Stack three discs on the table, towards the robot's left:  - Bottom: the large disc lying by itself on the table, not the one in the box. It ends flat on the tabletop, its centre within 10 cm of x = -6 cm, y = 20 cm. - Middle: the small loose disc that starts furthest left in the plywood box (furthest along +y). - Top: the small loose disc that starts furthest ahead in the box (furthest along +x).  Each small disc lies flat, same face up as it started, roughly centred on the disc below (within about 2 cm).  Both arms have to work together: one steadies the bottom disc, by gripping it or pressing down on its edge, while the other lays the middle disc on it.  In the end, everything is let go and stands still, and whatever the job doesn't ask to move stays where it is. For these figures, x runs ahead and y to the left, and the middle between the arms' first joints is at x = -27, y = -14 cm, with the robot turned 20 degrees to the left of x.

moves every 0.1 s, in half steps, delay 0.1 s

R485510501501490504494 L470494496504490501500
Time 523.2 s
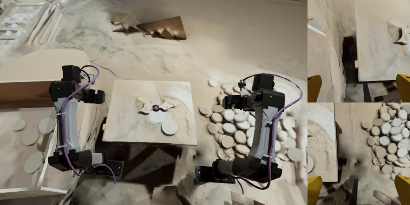C558 R600672352502589545600501493093 L424669362502588547600502492093

R472522503504480508494 L441486495507480504500
R458530507507472511500 L417480491511472506500
R462512506510474508500 L439480494511482506500
R457500509516472510493 L439474494514484509500
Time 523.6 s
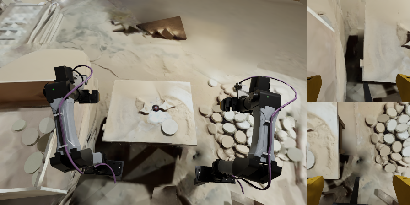C558 R597678352495591542600505500088 L413669361495588548600503505093

R452500511518468510493 L432468494516482510500
R442512508517464512500 L417464491520476511500
R453506507516470510500 L439466494518482508500
R453504507516468510494 L440464496518484508500
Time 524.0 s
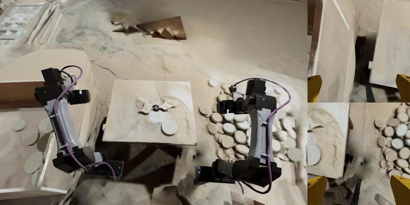C558 R592682352485589543599510512081 L401668359486586549598505519093

R451504509518468510494 L436462497520482509500
R444512509517462512500 L420460494522478510500
R453504507515470511500 L441462501520486509500
R453502507517468512493 L440466503518486508495
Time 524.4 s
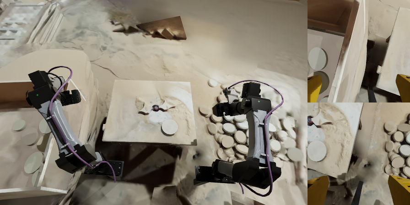C558 R586687353476587543596515525076 L390666357476583550594507532093

R449504508519466513493 L433468505519486506494
R441512505518462515500 L415470503521480507500
R452504505517470512500 L432474508519486506500
R452500505518470510493 L433478511518488508500
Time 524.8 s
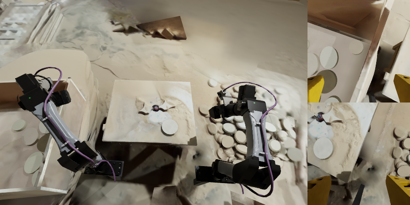C558 R581691353466584541591519537069 L379665354469580551590507544088

R450502504520466511493 L427484509516488508500
R442510503519462513500 L411490506517482506500
R453504503517470512500 L430494508515488505500
R453502503517470512494 L432502508515488505500
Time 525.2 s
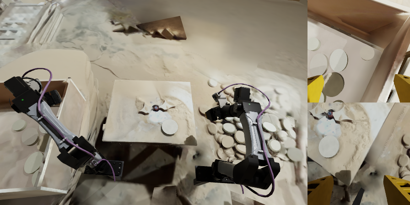C558 R575695353457581539584521549063 L367665353462577551585507553088

R450506504518468515494 L430510508515488507500
R442514502518462515500 L416522503513484505500
R453508501516468514500 L430518506511488504500
R453506503516468514500 L430520506511486504500
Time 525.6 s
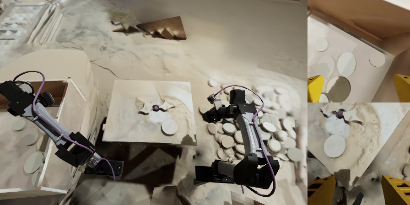C558 R570699353449577537576521561057 L357669352456575549580508560088

R450512504516468514500 L427522505513486505500
R442522502514464515500 L415530501515482505500
R453516501512470515500 L429526503513486505500
R454514504514470515500 L431528504513486506500
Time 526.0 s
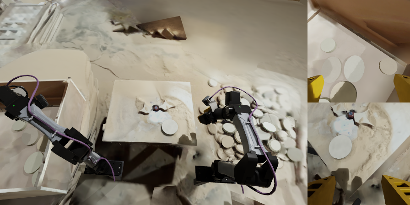C558 R564703353441574533567521571057 L347674350451574547574507566088

R453514503516468516500 L427526505512484508500
R445522500516462516500 L416534499514480509500
R454514499512470515500 L429528499511484506500
R454514497514470513500 L427530496510482508500
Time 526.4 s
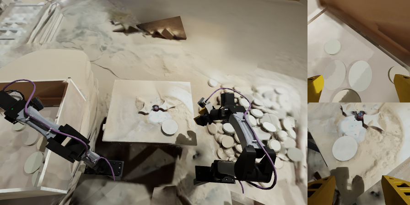C558 R559708354434570528556521580057 L338681349447572545570506572088

R453514497516468516500 L422530494511482510500
R447522495516464516500 L413542489511478510500
R457516496512470515500 L427534490510482508500
R457516496514470515500 L429536493509482510500
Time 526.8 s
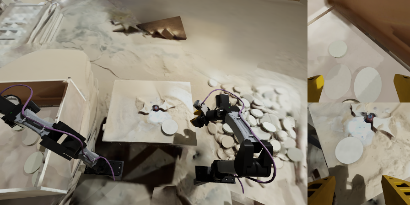C558 R554712353429566523545519587057 L329688348443570543564505577088

R455516495518468517500 L426534494511480512500
R449524493518464517500 L416544493511478512500
R458516492514470515500 L429536493509480510500
R462514493516472516500 L429540493509480510500
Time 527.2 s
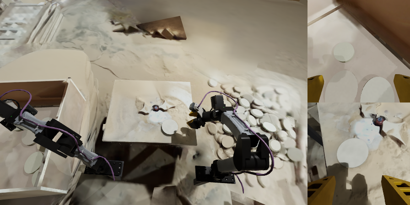C558 R549717353424563517533515593057 L320696348438568540558504581088

R462516493518470517500 L429538493511480510500
R459524490517468518500 L422546493513478513500
R463520490514472515500 L436544491509480510500
R470514490514476515500 L444540496509482510500
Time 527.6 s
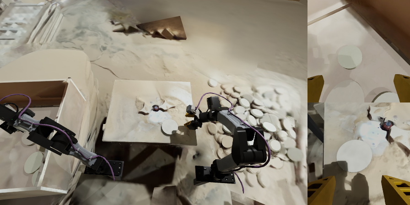C558 R545722353420559512521509597057 L312704347434566537551503586088

R475508492516478516500 L451526500511484510500
R480510491512480515500 L453524501511484510500
R482510490510480514500 L460526499509486510500
R482506490508482513500 L466524499508488507500
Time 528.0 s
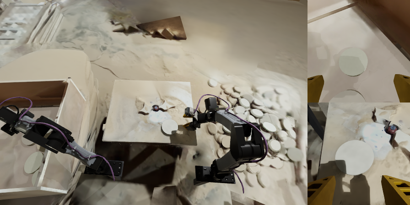C558 R544725353418556510514503599057 L307709348430563535547502588088

R483504488506484513500 L471520499506488506500
R485500489504488512500 L473516499506490506500
R485500489504488512500 L475516500506490506500
R486502487502488513500 L477518500505492504500
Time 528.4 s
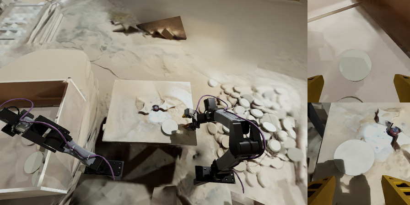C558 R543726354417555509509499600057 L304711348428561534544501590088

R484504486500488513500 L478522501505492504500
R486502487498490512500 L481518500505492504500
R486496487499492510500 L483510501505494504500
R487494487499494510500 L487506500503496503500
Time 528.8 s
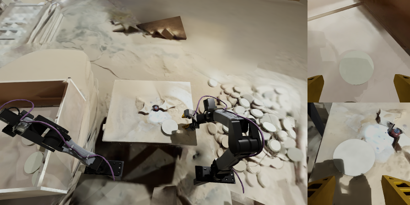C558 R543728354416554507507497600057 L303713348427560533542501591088

R488494485497494509500 L489506501
R488494485496494511500 L489506501
R488492485496494511500 L489506501
R490494486495494509500 L492506499
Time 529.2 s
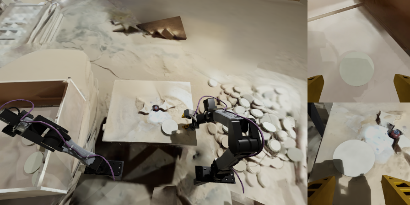C558 R542727353415552507506496600057 L302714348427560533541500591088

R491498489496496505500 L494502500
R494500492 L496498499
R498500495
hold
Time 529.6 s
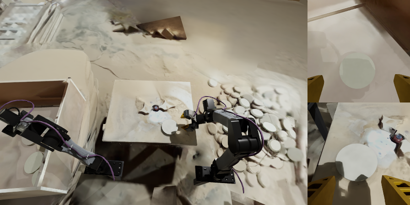C558 R541727352414550505504497600057 L301714348426559533541500591088

hold
hold
R496526494498504499500 L482522504
R490546492498508499500 L467538510
R487550494498508499500 L465540511
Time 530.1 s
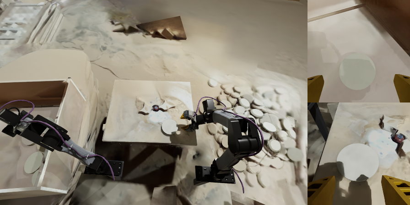C558 R541730350414550504504499600057 L300718348427560532541500591088

R492542510503510499500 L467522510
R497532527509510499500 L471496509503500510500
R501532528509510499500 L470482509506500513500
R500530523509508499500 L472484507504500512500
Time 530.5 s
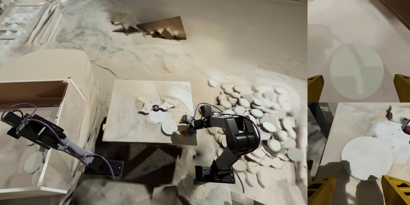C558 R539737348413549505507502600057 L299726349428562532541500591088

R501524522507506498500 L475488506503500510500
R501514522508506496500 L480488504504500508500
R502514520508504496500 L482488504502500507500
R502516518508504496500 L484488503502500507500
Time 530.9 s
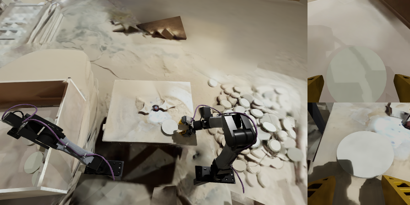C558 R539739349413549506507500600057 L297728350428561532541500591088

R501522515505504498500 L485494501502500505500
R502522513503504497500 L487500502
R502516513505504498500 L487498500
R502508513505504498500 L489494501
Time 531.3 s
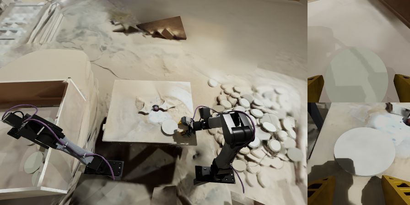C558 R539743349413549506507501600057 L297729350427560532541500591088

R502504513505504498500 L492492499
R502502513503504497500 L492492499
R502502513503504497500 L492492499
R502502511503504497500 L492492499
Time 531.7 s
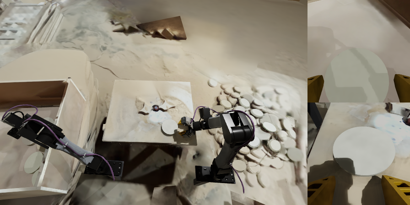C558 R539743349413549507508500600057 L296729350427560532540500591088

R502502511503504497500 L492492499
R503504510 L493492502
R502504505 L495492502
R503504503 L497492503
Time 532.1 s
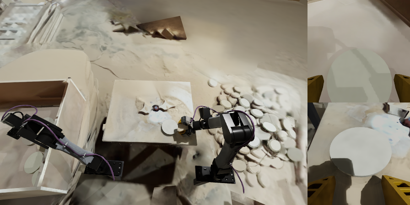C558 R539743351413549509509498600057 L296729350426560532540500592088

L499494504
L499494504
hold
hold
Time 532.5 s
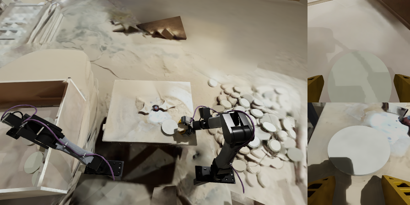C558 R539743351414550509509498600057 L295728350426559532540500592088

hold
hold
L502502501500500500460
L502502501500500500460
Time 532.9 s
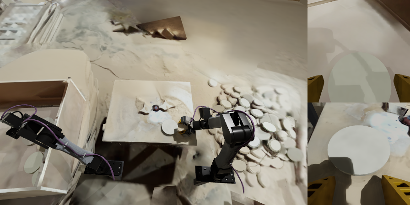C558 R540743351414550509509498600057 L295728350426559532540500592069

L502502501500500500476
L502502501500500500476
L502502501500500500476
hold
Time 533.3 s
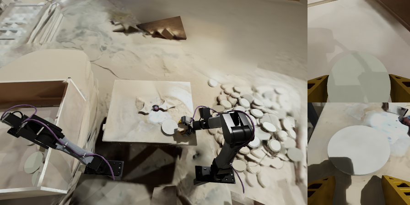C558 R539743351414550509510498600057 L295728350426559532540500592070

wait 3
R492500506500502500500 L505478498
R485498514500504500500 L510452497
R480496516 L516424495497508501490
R476496519502506501500 L523396493497518503490
R476494519504506501500 L528372493496524505490
R475494519504508501500 L535358497497530509490
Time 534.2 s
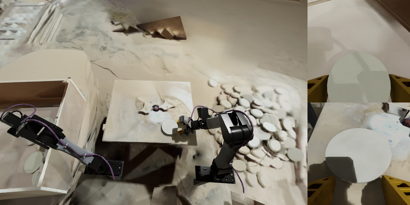C558 R536743352414550509510499599057 L298723349429561534544501590070

R473494518504508499500 L544360500497534509490
R470494519504508499500 L556372504496536507490
R478494520506506500500 L549404504496530505490
R476496519506508502500 L556410504496530505490
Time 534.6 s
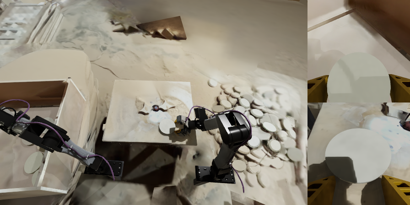C558 R532743352414550511512499599057 L302707350431559543556504583070

R472498520506508502500 L564410505497530503490
R464500517506508502500 L575402504496532505490
R471496518506506500500 L563408502498526506490
R473496518506506500500 L568408504498528506490
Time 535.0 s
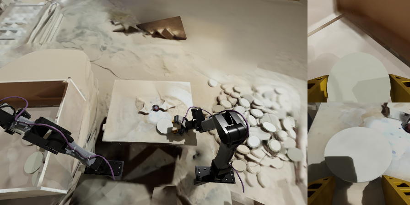C558 R528744352414550512513499599057 L310699350436559550565507575070

R471498518506506502500 L576414507496530505490
R464502517504506501500 L587410511496532505490
R471500516504506501500 L573416510498528506490
R471496518504508499500 L578414512500528506490
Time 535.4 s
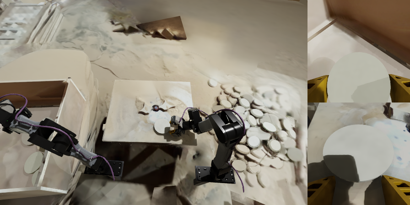C558 R524745352414550512514500599057 L317691350441560555573509568070

R469498517503508499500 L586416514500530506490
R463500515503508497500 L600416515498534506490
R471500516503508499500 L587424517501530504490
R471502518501508496500 L591424518500530506490
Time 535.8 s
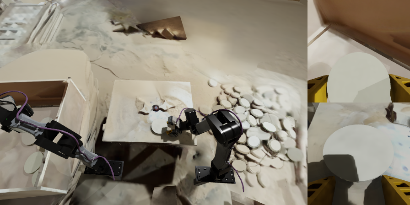C558 R519745352414550513514500599057 L326683352446559560579512560070

R470502521501508496500 L596428516498532506490
R463502521499508496500 L609428516498534506490
R470502519501508496500 L593432513501528504490
R471502518499510496500 L595432511501530504490
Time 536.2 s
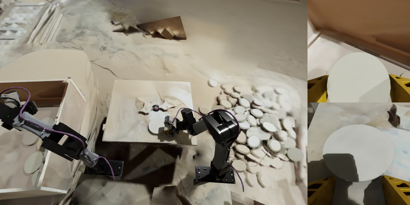C558 R514745352415550513515500599057 L336677354452559565585514550070

R468504519499510496500 L601436513499532504490
R464504519499508496500 L614436513498534506490
R470504519499508496500 L600444511501530504490
R473504518499510496500 L603444508501530504490
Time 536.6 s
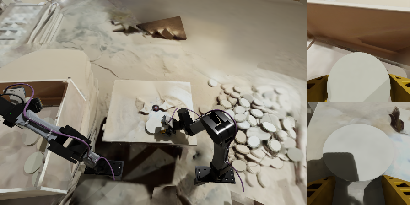C558 R510745353415551513515500599057 L346671356459559569590517540070

R471504518499510496500 L606446506498532506490
R464504519499510496500 L619448509498536506490
R471504518499508496500 L604452506499530504490
R471504518499508496500 L605456502499532504490
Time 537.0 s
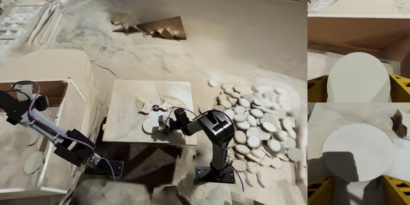C558 R505745353416552514516500599057 L357666358466560573594520528070

R468504519499510496500 L609462501499534504490
R461502521499510496500 L624468502497538503490
R469502517499510496500 L606470500499532504490
R469502517501510498500 L609478497499532504490
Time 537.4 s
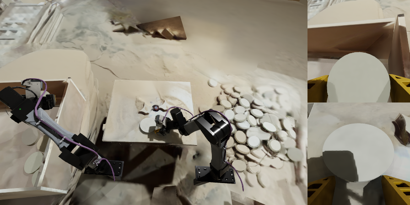C558 R500745354416553515517500598057 L369663360474560575596524514070

R466500518501510498500 L611486496497536503490
R459500520500510500500 L620494496495538502490
R455500521500510500500 L625510494492542499490
R455500521500510500500 L625524492490542499490
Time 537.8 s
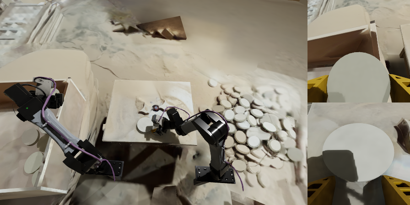C558 R495745355416553516519500598057 L381661362482560578596529499070

R459500520500510500500 L615532491489540496490
R457500521500510500500 L613540490489542496490
R455500521500512500500 L610542487489542496490
R457500521500512500500 L604542485489540496490
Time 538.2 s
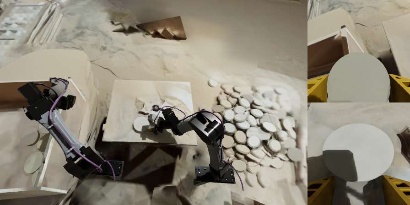C558 R489745356416552517520500598057 L394666363496564577594529480070

R458500519500512500500 L603546484489540496490
R457498521500510500500 L601552484489542496490
R459498522500510500500 L592552483489540494490
R457498521501510503500 L589556482489540494490
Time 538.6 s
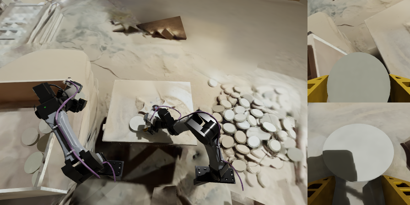C558 R483745357416552518521500598057 L406674364509569572588528462070

R455496521501510503500 L586558483490540492490
R455496521501510504500 L582556482492540493490
R458496519502510505500 L579556485494540492490
R460496518502510505500 L576558488494542492490
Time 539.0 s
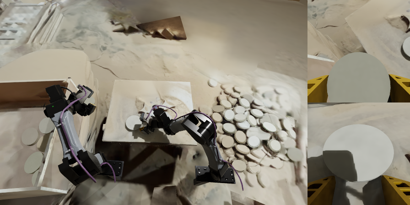C558 R477745358416550519523500597057 L416685363522574564581523446070

R464496519503510503500 L571556490497540490490
R464496519503508503500 L568560492495542490490
R466496518503508503500 L568568493494544487490
R471496518501508503500 L564564492494542485490
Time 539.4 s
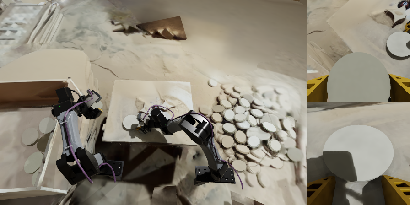C558 R473745359415549521524500597057 L423695363534576555570518431069

R473496516501508503500 L563566490495542484490
R473496516501508503500 L563566490496544482490
R476496515501506503500 L561558489498540482490
R476496515503506503500 L558562486496542480490
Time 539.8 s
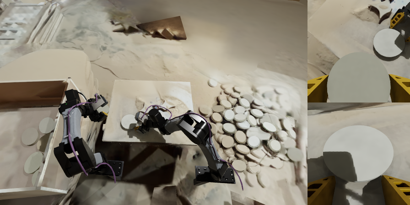C558 R470745359415548521524500597057 L429708364546577544558511419069

R477496513503506503500 L556562485498544476490
R478496514503506503500 L550550483498540476490
R481496513503506503500 L549546481498538474490
R485496512 L546534478501536473490
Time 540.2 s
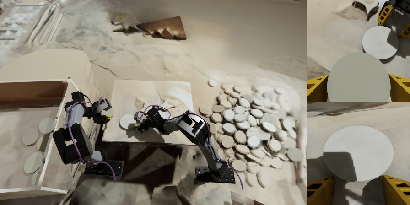C558 R468745360415548522524500597057 L433718364557575533544507410069

R488496511 L544532477499534472490
R488496511 L542524476498528474490
R488496511 L540514476498524474490
R490496511 L537504477501522473490
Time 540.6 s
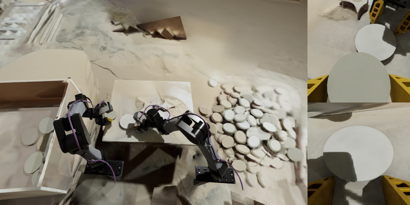C558 R467745360415548522525500597057 L435725365565571526532505405069

R495496509 L537502479498520474490
R497496508 L535498478496518473490
R500496506 L534494480496516473490
R500496506 L534490482496514473490
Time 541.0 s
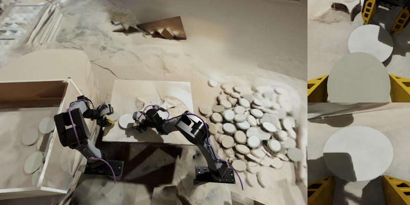C558 R467745360415547523526500596057 L437730364571568521523506403069

R501498504 L532486481494512475490
R501496504 L530480481493510477490
R501496504 L528474480492506480490
R501498504 L527472477490504480490
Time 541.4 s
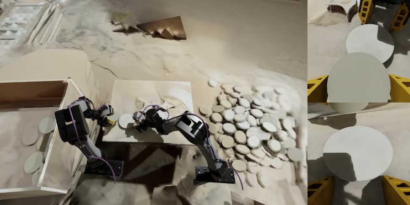C558 R467745360415547524526500596057 L437731365573565519519508402069

R501498504 L527472476487502481490
R501498503 L527472476487502481490
R501498503 L526476473485500482490
L522480474486500485490
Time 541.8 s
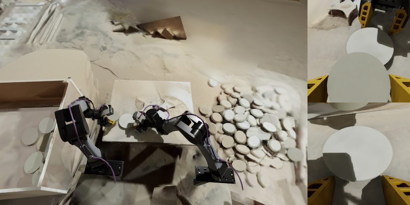C558 R467745361415547524527499596057 L438730365576562519518508402069

L517486476487500489490
L511490480489500494490
L505494485491500497490
L503498491
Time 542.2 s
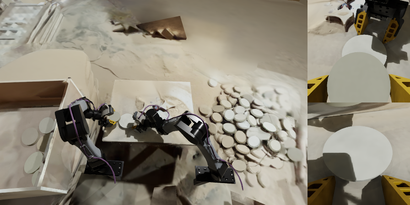C558 R467745361415547524527499596057 L440728363579559516518502402069

L500498494
hold
hold
hold
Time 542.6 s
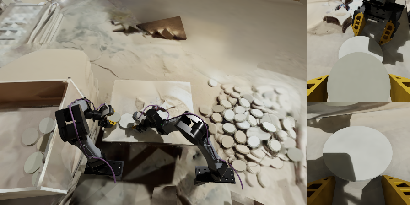C558 R467745361415547524527499596057 L441728362579559515518500402069

hold
R503466499
R506432496
R506422496
R504412495
R499428496501498503477
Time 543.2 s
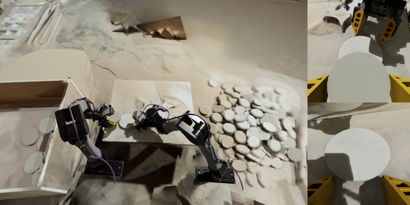C558 R467740361415547524527499596057 L441728362579559515518500402069

R498452495500496500477
R495472496500498500477
R490474499499498502487
R487476502501498503494
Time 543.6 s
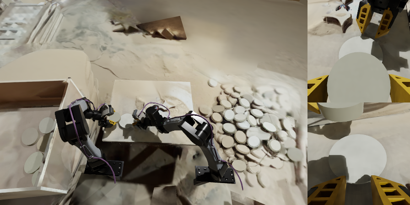C558 R467739361416548524528499596023 L441728362579559515518501402069

R489484502
R492492499
R495498496
R495498496
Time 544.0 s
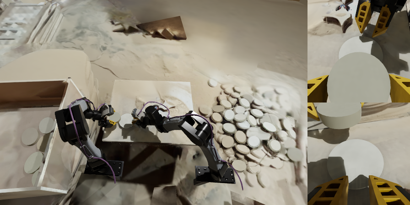C558 R466737362415547525528499596023 L441728362579559515518501402069

R495496496
R493494496
R495494496
R496496494
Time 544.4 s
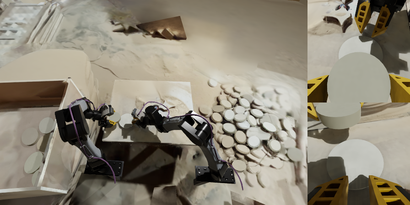C558 R466737362415547525528498596023 L441728362579560515518501402069

R498500493
R498500493
R498500495
R498496495
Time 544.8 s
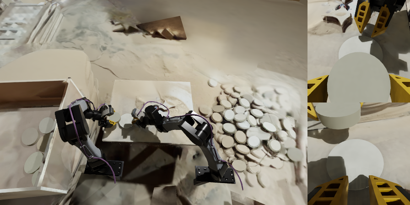C558 R466738362416548525528499596023 L441728362579560515518501402069

R497496497
R499496497
R498496499
R498496499
R499496497
R498496499
R498496499
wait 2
R499502496 L515502505
R498506493 L530504506
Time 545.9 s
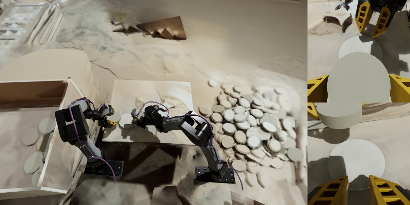C558 R466738362416548525528499596023 L441728362579560515518501402069

R498514495 L544508508
R499520496 L551512507
R500528500 L547514510
R502534501 L546514514499496496490
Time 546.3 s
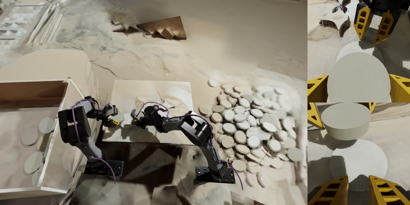C558 R465738361416548524527499596023 L448729362578561513516501401069

R504536499 L543518517499494496490
R504532499 L542522519501494496490
R507526498 L535526516502494494490
R510526497 L524526517502496494490
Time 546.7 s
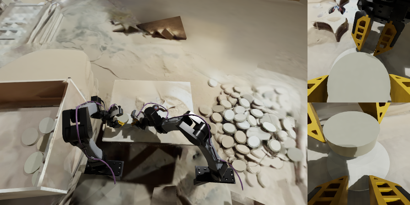C558 R465740361415547524527499596023 L454733363578561513517501401069

R512526496 L516524516502496494490
R512526496 L513526513502496494490
R512526496 L511532504498498495490
R512526496 L511530499496498494490
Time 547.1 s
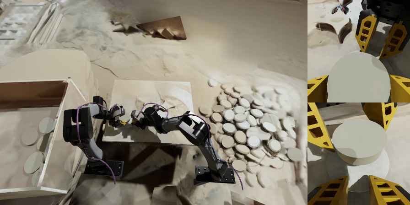C558 R465740361415547524527498596023 L455735365577561517518504402069

R512526496 L510530501496500494490
R512526496 L509530499496500494490
R512524496 L509530499496500494490
R512524496496500494500 L510526497494500494490
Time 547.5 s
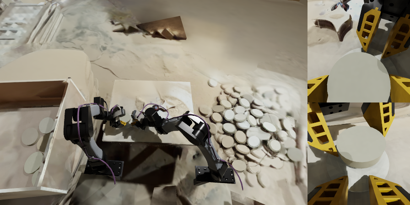C558 R465740361414544525527497596023 L455737365577561517519504402069

R510524495494500494500 L510520497496500494490
R509524492494500494500 L508516494496500494490
R509524492494500494500 L509516492494500494490
R509524492494500494500 L509514492494500494490
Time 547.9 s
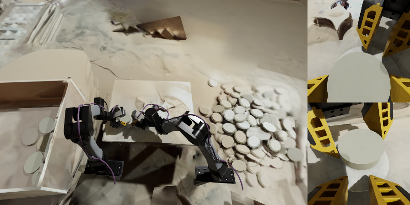C558 R465740361414544526527497596023 L455738365577561517519504402069

R508524494494500494500 L509514492494500494490
R509522492494500494500 L509514492494500494525
R509522492494500494500 L509514492494500494525
R507522492494500494500 L508512494496500494520
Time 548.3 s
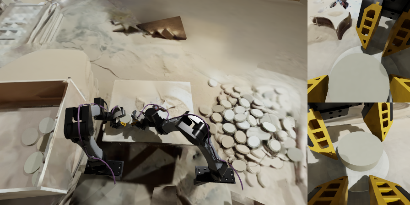C558 R465740361414543526527497596023 L455739365578560517519503402092

R506518494496500494500 L506508496
R506518496496500494500 L503504499
R506518496496500494500 L502500501
R506518496496500494500
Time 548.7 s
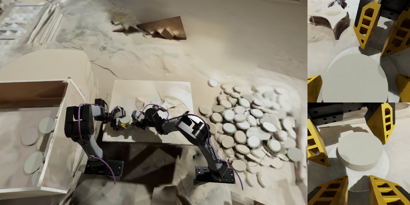C558 R465740361414543526527497596023 L456740364579559516519502402092

R506518496496500494500
R506518496496500494500
R506518496496500494500
R506516496496500494500
R506518496496500494500
R506518496496500494500
R506518496496500494500
R506516496496500494500
R506518496496500494500
R506518496496500494500
R506518496496500494500
R506516496496500494500
R506516496496500494500 L497480501
R506518496496500494500 L495458502
R503504497496500494500 L492428504499498502500
R501490498496500494500 L491400508503496503500
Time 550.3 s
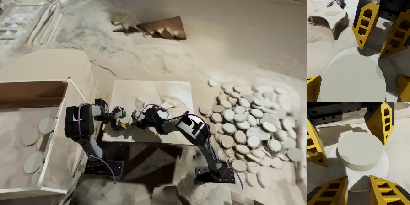C558 R465740361414543526527497596023 L456738364579559515519499402092

R500486500496500494500 L491402508505494504500
R502474501496500494500 L483406501501490504500
R504462501498500495500 L474412495496484505500
R506450500 L467404497496482507500
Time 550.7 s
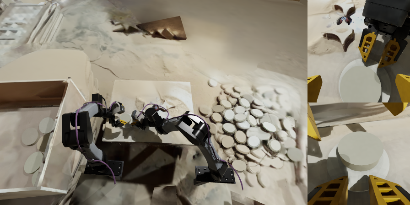C558 R465740361414545524527498596023 L456724365579559519521504402092

R504448501 L466422499497482508500
R501436503 L458424500499480508500
R498424506 L451428496497478509500
R497412508506500506500 L443414500501476511500
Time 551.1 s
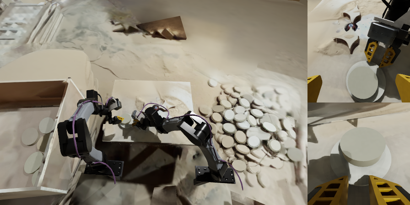C558 R467741359417550522526501596023 L451713366576560526529504404092

R492410510509500510500 L453426501501482511500
R502376511511506510500 L440414496502476511500
R488350523521506520500 L454440493499482508500
R482350528524506523500 L463456492499486508500
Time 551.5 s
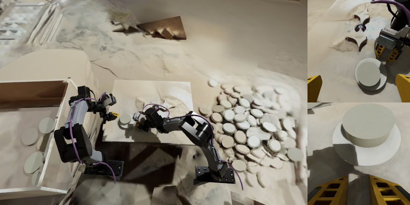C558 R472744355423562517527508596023 L444702368571561535538508408092

R470354538528506529500 L482476490498492506500
R467360542530506531500 L489484490498494506500
R464358543531506532500 L487484494500494506500
R462356544533506534500 L487482495502496507500
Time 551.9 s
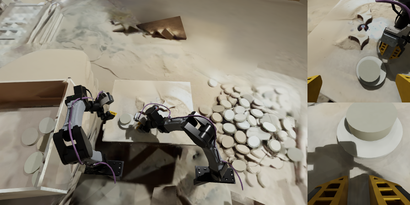C558 R473744354424563516527509596023 L443701367571562534539506408092

R462360542533504534500 L488484498502496505500
R480346533527510526500 L461450502506486508500
R505362523523510520500 L446434503508480509496
R528386510516512514500 L435422503508478507500
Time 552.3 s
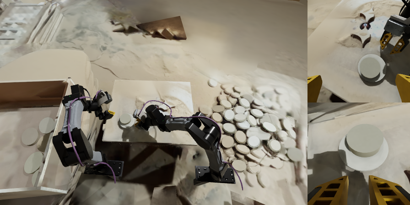C558 R471728357420555524530502595023 L438695367565564541545511411091

R547430497507510504500 L442430497506480506500
R546482495499508496500 L462460493499486502500
R553502495496508492500 L460466493499488502500
R558500490498508495500 L453460495501486504500
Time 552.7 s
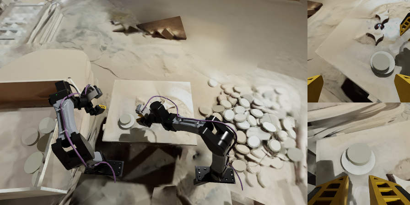C558 R477718357420553528533500594023 L429685367559564550555515417089

R568490487499508496500 L439448498504482506500
R551480494503508499500 L455464502504488506500
R548480495504506501500 L453474501501488503500
R552488490503506499500 L446476503501488503500
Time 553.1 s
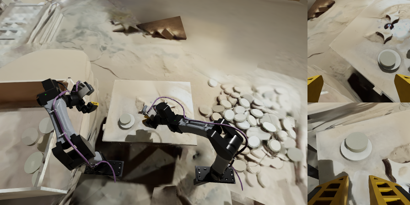C558 R486717354422555531537500593023 L421676367551563558563520424089

R566496487501506496500 L428464505503484503500
R549492493 L447478507501490503500
R528492499 L445484507500490500500
R510498501 L439486505501488498500
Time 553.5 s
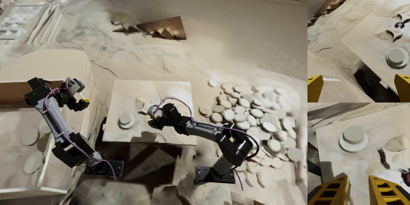C558 R494715352424557533540501592023 L411669367543563565569523432089

R504504499 L422478507502484501500
R504502501 L441484507503490499500
R503500503 L442486508504492499500
L436488508503490497500
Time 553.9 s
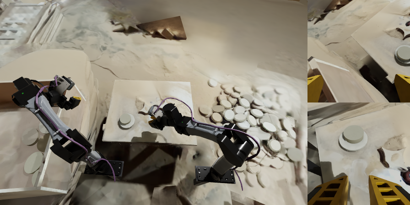C558 R494716352425557532540501592023 L400664366535563570576525440089

R501496503 L419484508505488498500
R499494504 L437490510505492498500
R497490503 L438496508506494496500
R496488505505500504500 L434498507506492496500
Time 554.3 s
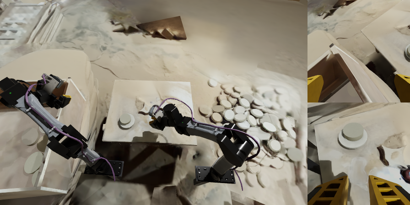C558 R495717352425558532539500592023 L388660365527562573580527447089

R496490505 L416494510508490496500
R497492503 L435500512506494496500
R497496501 L435510512504496493500
L432520508504496493500
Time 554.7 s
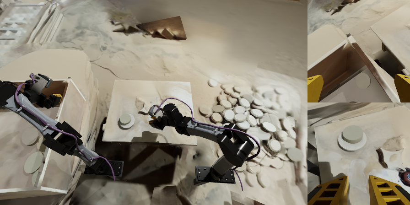C558 R494716353424556533539499592023 L377658365521561576584528454089

L425522508504496493500
L427544509503498492500
L433558511501502492500
L447558512501504492500
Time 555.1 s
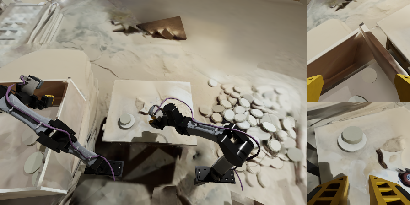C558 R494716353424556533539499592023 L366662364518562576587526459089

L455574514498508493500
L465586516496510492500
L470600515494512492500
L470586515496510494500
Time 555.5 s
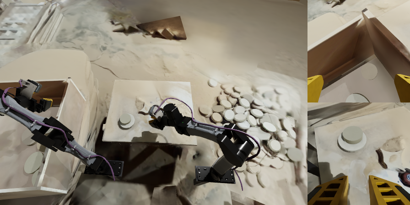C558 R494716353424556533539499592023 L362671364523564574588520456089

L473594516496510494500
L478600516495512496500
L482616517491514495500
L482600517492512497500
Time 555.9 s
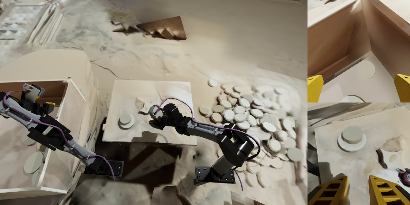C558 R494716353424556533539499592023 L361682364528565570587514452089

L487602521492514497500
L494606523491514497500
L499616527491516495500
L504606527491516495500
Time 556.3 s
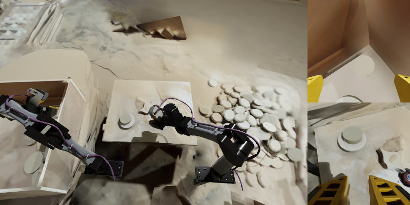C558 R494716353424556533539499592023 L360693365532568566585509449089

L504596527493516496500
L504584527494514498500
L508580526495514496500
L509578524495512496500
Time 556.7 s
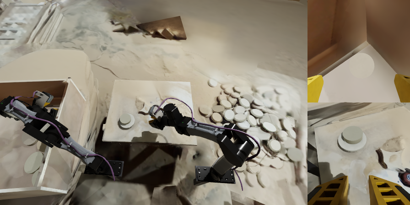C558 R494716353424556533539499592023 L361701367537569562583506445089

L507572522495510496500
L508566520497510497500
L507562517497510497500
L509560518496510494500
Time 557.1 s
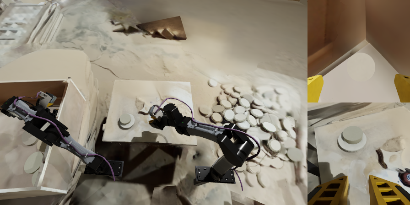C558 R494716353424556533539499592023 L362705369538570561582504443089

L509562516496510494500
L511562517496510494500
L509554516497508497500
L508550513497508497500
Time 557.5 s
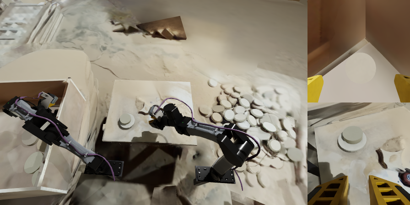C558 R494716353424556533539499592023 L362708369540570559581503442089

L509546511498506495500
L507544511498506495500
L507544511498506495500
L508544509498506495500
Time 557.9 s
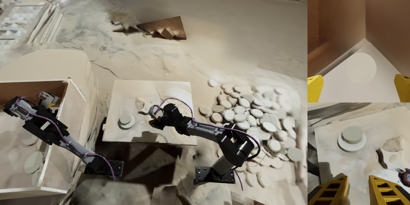C558 R494716353424556533539499592023 L362709370540570559581503442089

L508540507499506496500
L504522506
L501506504
L499496504
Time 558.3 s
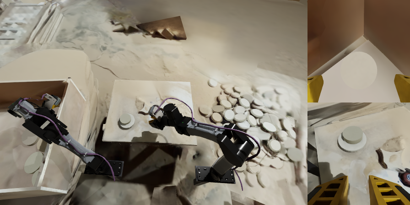C558 R494716353424556533539499592023 L363714371543570557580500440089

L501496503
L502496501
L502496501
L502496501
L502496501
L502496501
L502496501
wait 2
L513516513
L520532522
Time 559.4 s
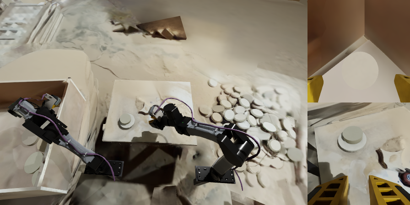C558 R494716353424556533539499592023 L363715371543570557579501439089

L523540527
L511534525
L498526518502494505500
L492522512502494505500
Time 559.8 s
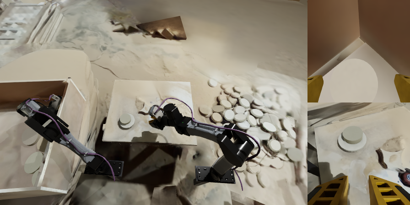C558 R494716353424556533539499592023 L368722374545570555578499437089

L492518510503494503500
L492514510
L493514508
L496516507
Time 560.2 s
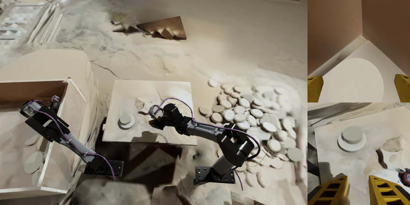C558 R494716353424556533539499592023 L367725375543570557579501438089

L496518505
L497522503
L497518503
L497514503
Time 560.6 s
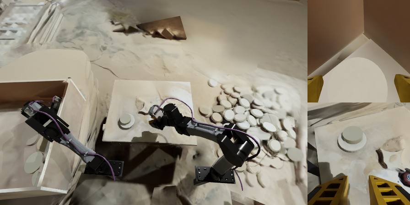C558 R494716353424556533539499592023 L367727375542570557579503438089

L497512501
L497510501
L499510502
L499510502
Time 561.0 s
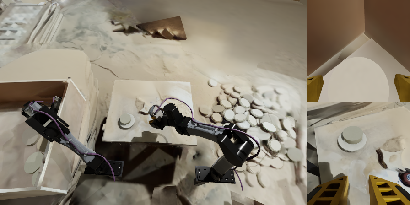C558 R494716353424556533539499592023 L367727375542570558579503439089

L500510500
L500508500
hold
hold
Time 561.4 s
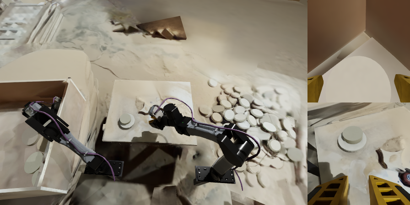C558 R494716353424556533539499592023 L367728375543570557580501440089

hold
hold
L500500500500500500460
L500500500500500500460
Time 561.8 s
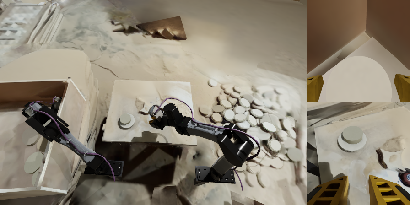C558 R494716353424556533539499592023 L367728375542570558580501440071

L500500500500502500475
L500500500500502500475
L500500500500500500475
hold
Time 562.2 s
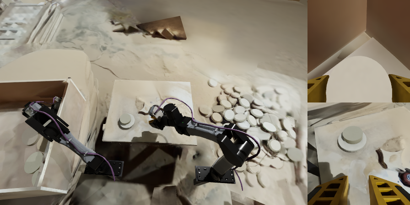C558 R494716353424556533539499592023 L367728375542570558580501440071

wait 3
L498474495
L496450492
L490408486502500505490
L484372480504498512490
L482344473509496518490
L477322463511494523490
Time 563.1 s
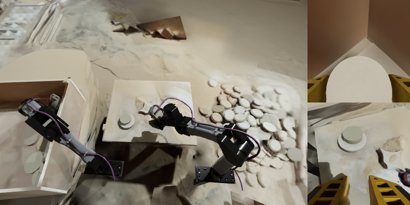C558 R494716353424556533539499592023 L365719376542570558580503440071

L483356464510494520490
L488356462510494520490
L495358460508494520490
L495336460511492525490
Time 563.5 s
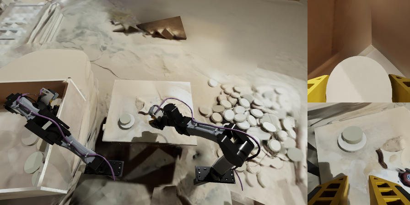C558 R494716353424556533539499592023 L361700373534570563581512442071

L500364462509492522490
L512358458511492523490
L529358457511492523490
L535344459514490526490
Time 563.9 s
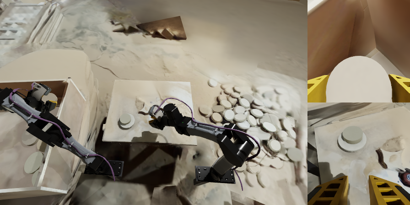C558 R494716353424556533539499592023 L360683371526569568581523446071

L559350457514494528490
L578362457511496525490
L594400460506500519490
L600430466503504516490
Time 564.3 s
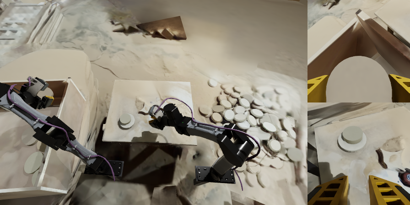C558 R494716353424556533539499592023 L367665367518566573578536448071

L598456472498506512490
L595480475495508509490
L589494475495508509490
L591504474492510510490
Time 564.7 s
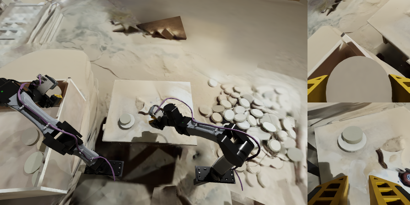C558 R494716353424556533539499592023 L383663365523567570573535442071

L562494479498506512490
L559498482499506515490
L561510483498508512490
L573522485496512511490
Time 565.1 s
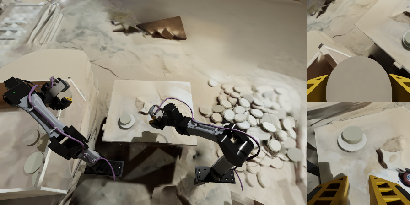C558 R494716353424556533539499592023 L396667363530570565569531435071

L548506489501508515490
L541512491501508515490
L541522493502508513490
L554538491500512513490
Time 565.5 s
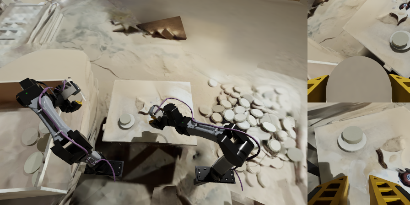C558 R494716353424556533539499592023 L406672362536572559563527428071

L536520493502508513490
L531520496504508514490
L534526499504510512490
L547544497501514509490
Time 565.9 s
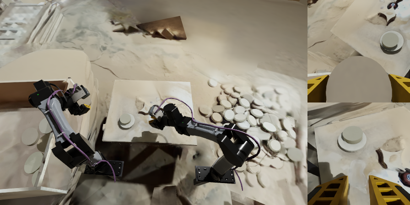C558 R494716353424556533539499592023 L415680361542574552557523421071

L530526498505510510490
L525526502505508510490
L528532503505510510490
L542548502502516507490
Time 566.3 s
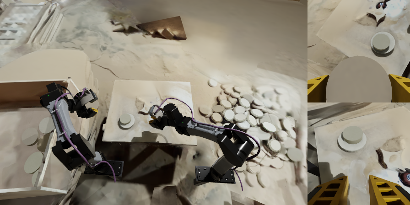C558 R494716353424556533539499592023 L423689361548575545550518415071

L527532503506510508490
L523532506506510508490
L524538510504512506490
L535554508501518503490
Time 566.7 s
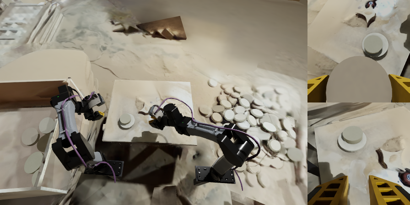C558 R494716353424556533539499592023 L431699361554576536541513410071

L523542508501512503490
L521548512503514499490
L523552514503516497490
L529562514500520494490
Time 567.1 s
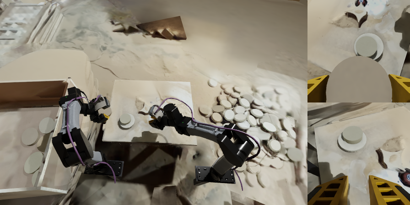C558 R494716353424556533539499592023 L435707360558576528536507407071

L523546512504518495490
L518534515508516494490
L516524514511516493490
L517526512509514492490
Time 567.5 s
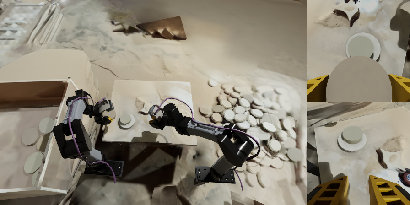C558 R494716353424556533539499592023 L438716361564575520528501404071

L516524508509514492490
L515516507508512494490
L512510508508510494490
L511508506508508494490
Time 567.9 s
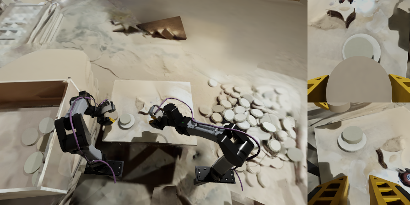C558 R494716353424556533539499592023 L440721362567572516523499403071

L511508506508508496490
L511508504508508496490
L511508504506508496490
L508504503507506498490
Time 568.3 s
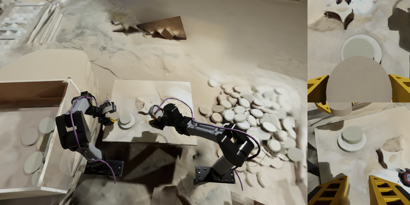C558 R494716353424556533539499592023 L442723362569571514520499402071

L504500501507504498490
L504496501507504498490
L502494501507502498490
L502494501506502500490
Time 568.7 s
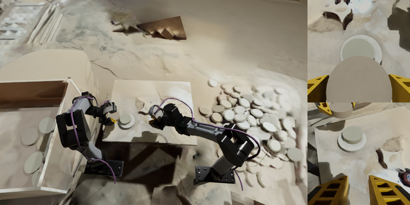C558 R494716353424556533539499592023 L442724362570570513519499402071

L502494501506502500490
L502494501
L502492501
L500492500
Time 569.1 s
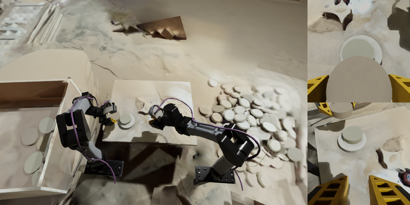C558 R494716353424556533539499592023 L442724362570570513519500402071

L500492500
L500494500
L499494502
L499496502
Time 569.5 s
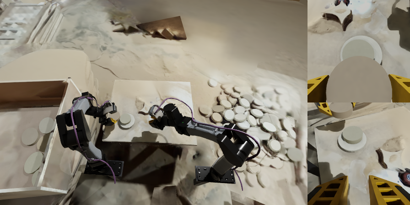C558 R494716353424556533539499592023 L442723362570570514519501402071

hold
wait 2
L525502506
L549508510
L568516512
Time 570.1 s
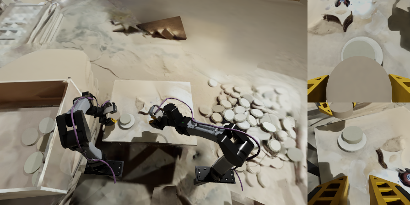C558 R494716353424556533539499592023 L446724363570570513516503401071

L566522518499494497490
L542518521499490497490
L526522524499490497490
L517526525500490500490
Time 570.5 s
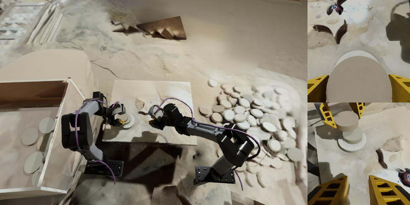C558 R494716353424556533539499592023 L455727363571570512515502401071

L518530521500492500490
L518534515498494499490
L510528514496494501490
L502530513496494501490
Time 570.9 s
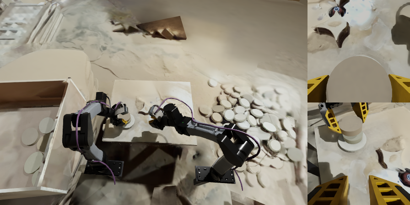C558 R494716353424556533539499592023 L458729364571569514516504401071

L499534510494494500490
L498534506494494500490
L498534506494496500490
L498534506494496500490
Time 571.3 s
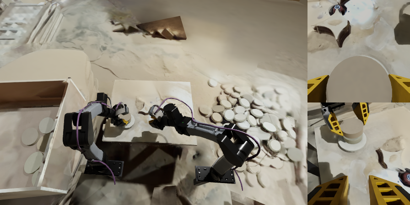C558 R494716353424556533539499592023 L458731365571569515517504402071

L498534506494496500490
L499528504494496500490
L499522504494496500490
L497520503494496500490
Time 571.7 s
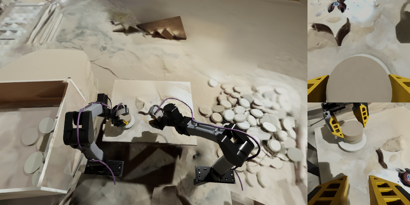C558 R494716353424556533539499592023 L458733365571569515517504402071

L496520499493496502490
L496520499493496502490
L496516499494496500490
L497514501494496500523
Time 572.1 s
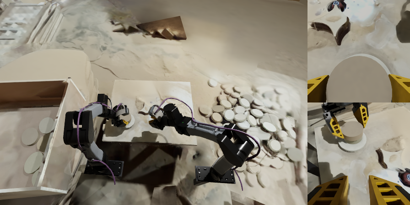C558 R494716353424556533539499592023 L458733365571569515517503402071

L497514501496498501523
L496514501496498501519
L496512501
L497508501
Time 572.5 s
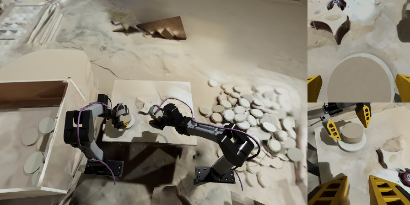C558 R494716353424556533539499592023 L458735365571569514518502402092

L498504499
hold
hold
hold
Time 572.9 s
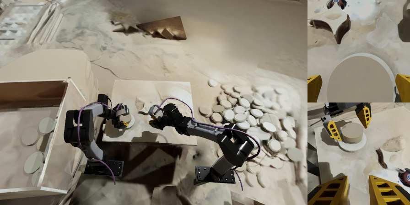C558 R494716353424556533539499592023 L458735365571569514518502402092

hold
L498484499
L496466499
L493446496
L489424496
L479396499
L472382497
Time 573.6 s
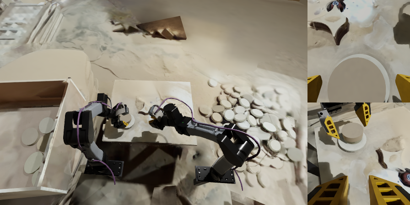C558 R494716353424556533539499592023 L457729365571569514519501402092

L468376489
L469376479
L482410473496504501500
L493444470494504500500
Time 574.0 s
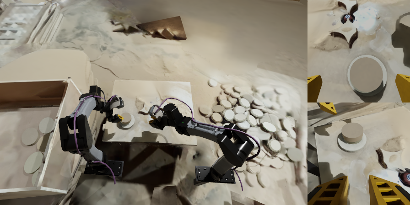C558 R494716353424556533539499592023 L452713367570569517520504402092

L500470470494504500500
L501474479
L498474487
L499474491
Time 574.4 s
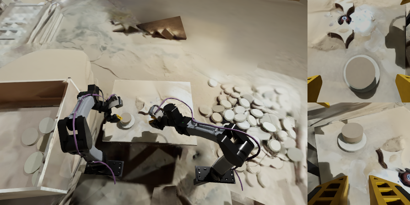C558 R494716353424556533539499592023 L452712364570570513519499402092

L498476495
L497480497
L498490499
hold
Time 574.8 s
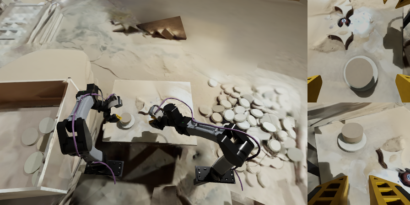C558 R494716353424556533539499592023 L452709364570570514518501402092

hold
hold
hold
hold
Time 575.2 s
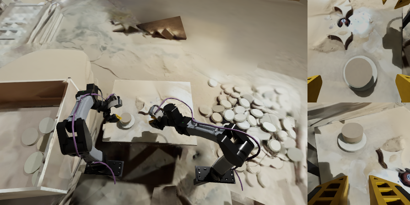C558 R494716353424556533539499592023 L452709364570570514518501402092

hold
hold
hold
hold
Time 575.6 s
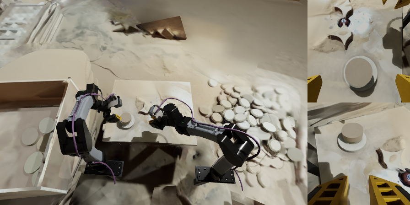C558 R494716353424556533539499592023 L452709364570570514518501402092

hold
hold
hold
hold
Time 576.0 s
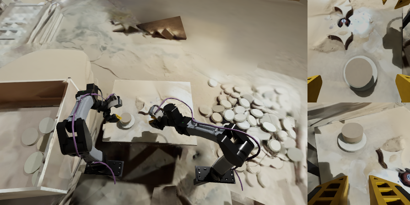C558 R494716353424556533539499592023 L452709364570570514518501402092

hold
hold
hold
hold
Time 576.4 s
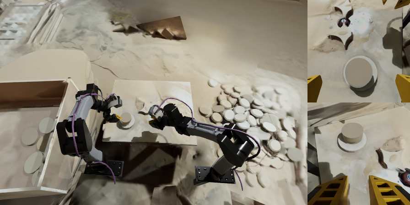C558 R494716353424556533539499592023 L452709364570570514518501402092

done
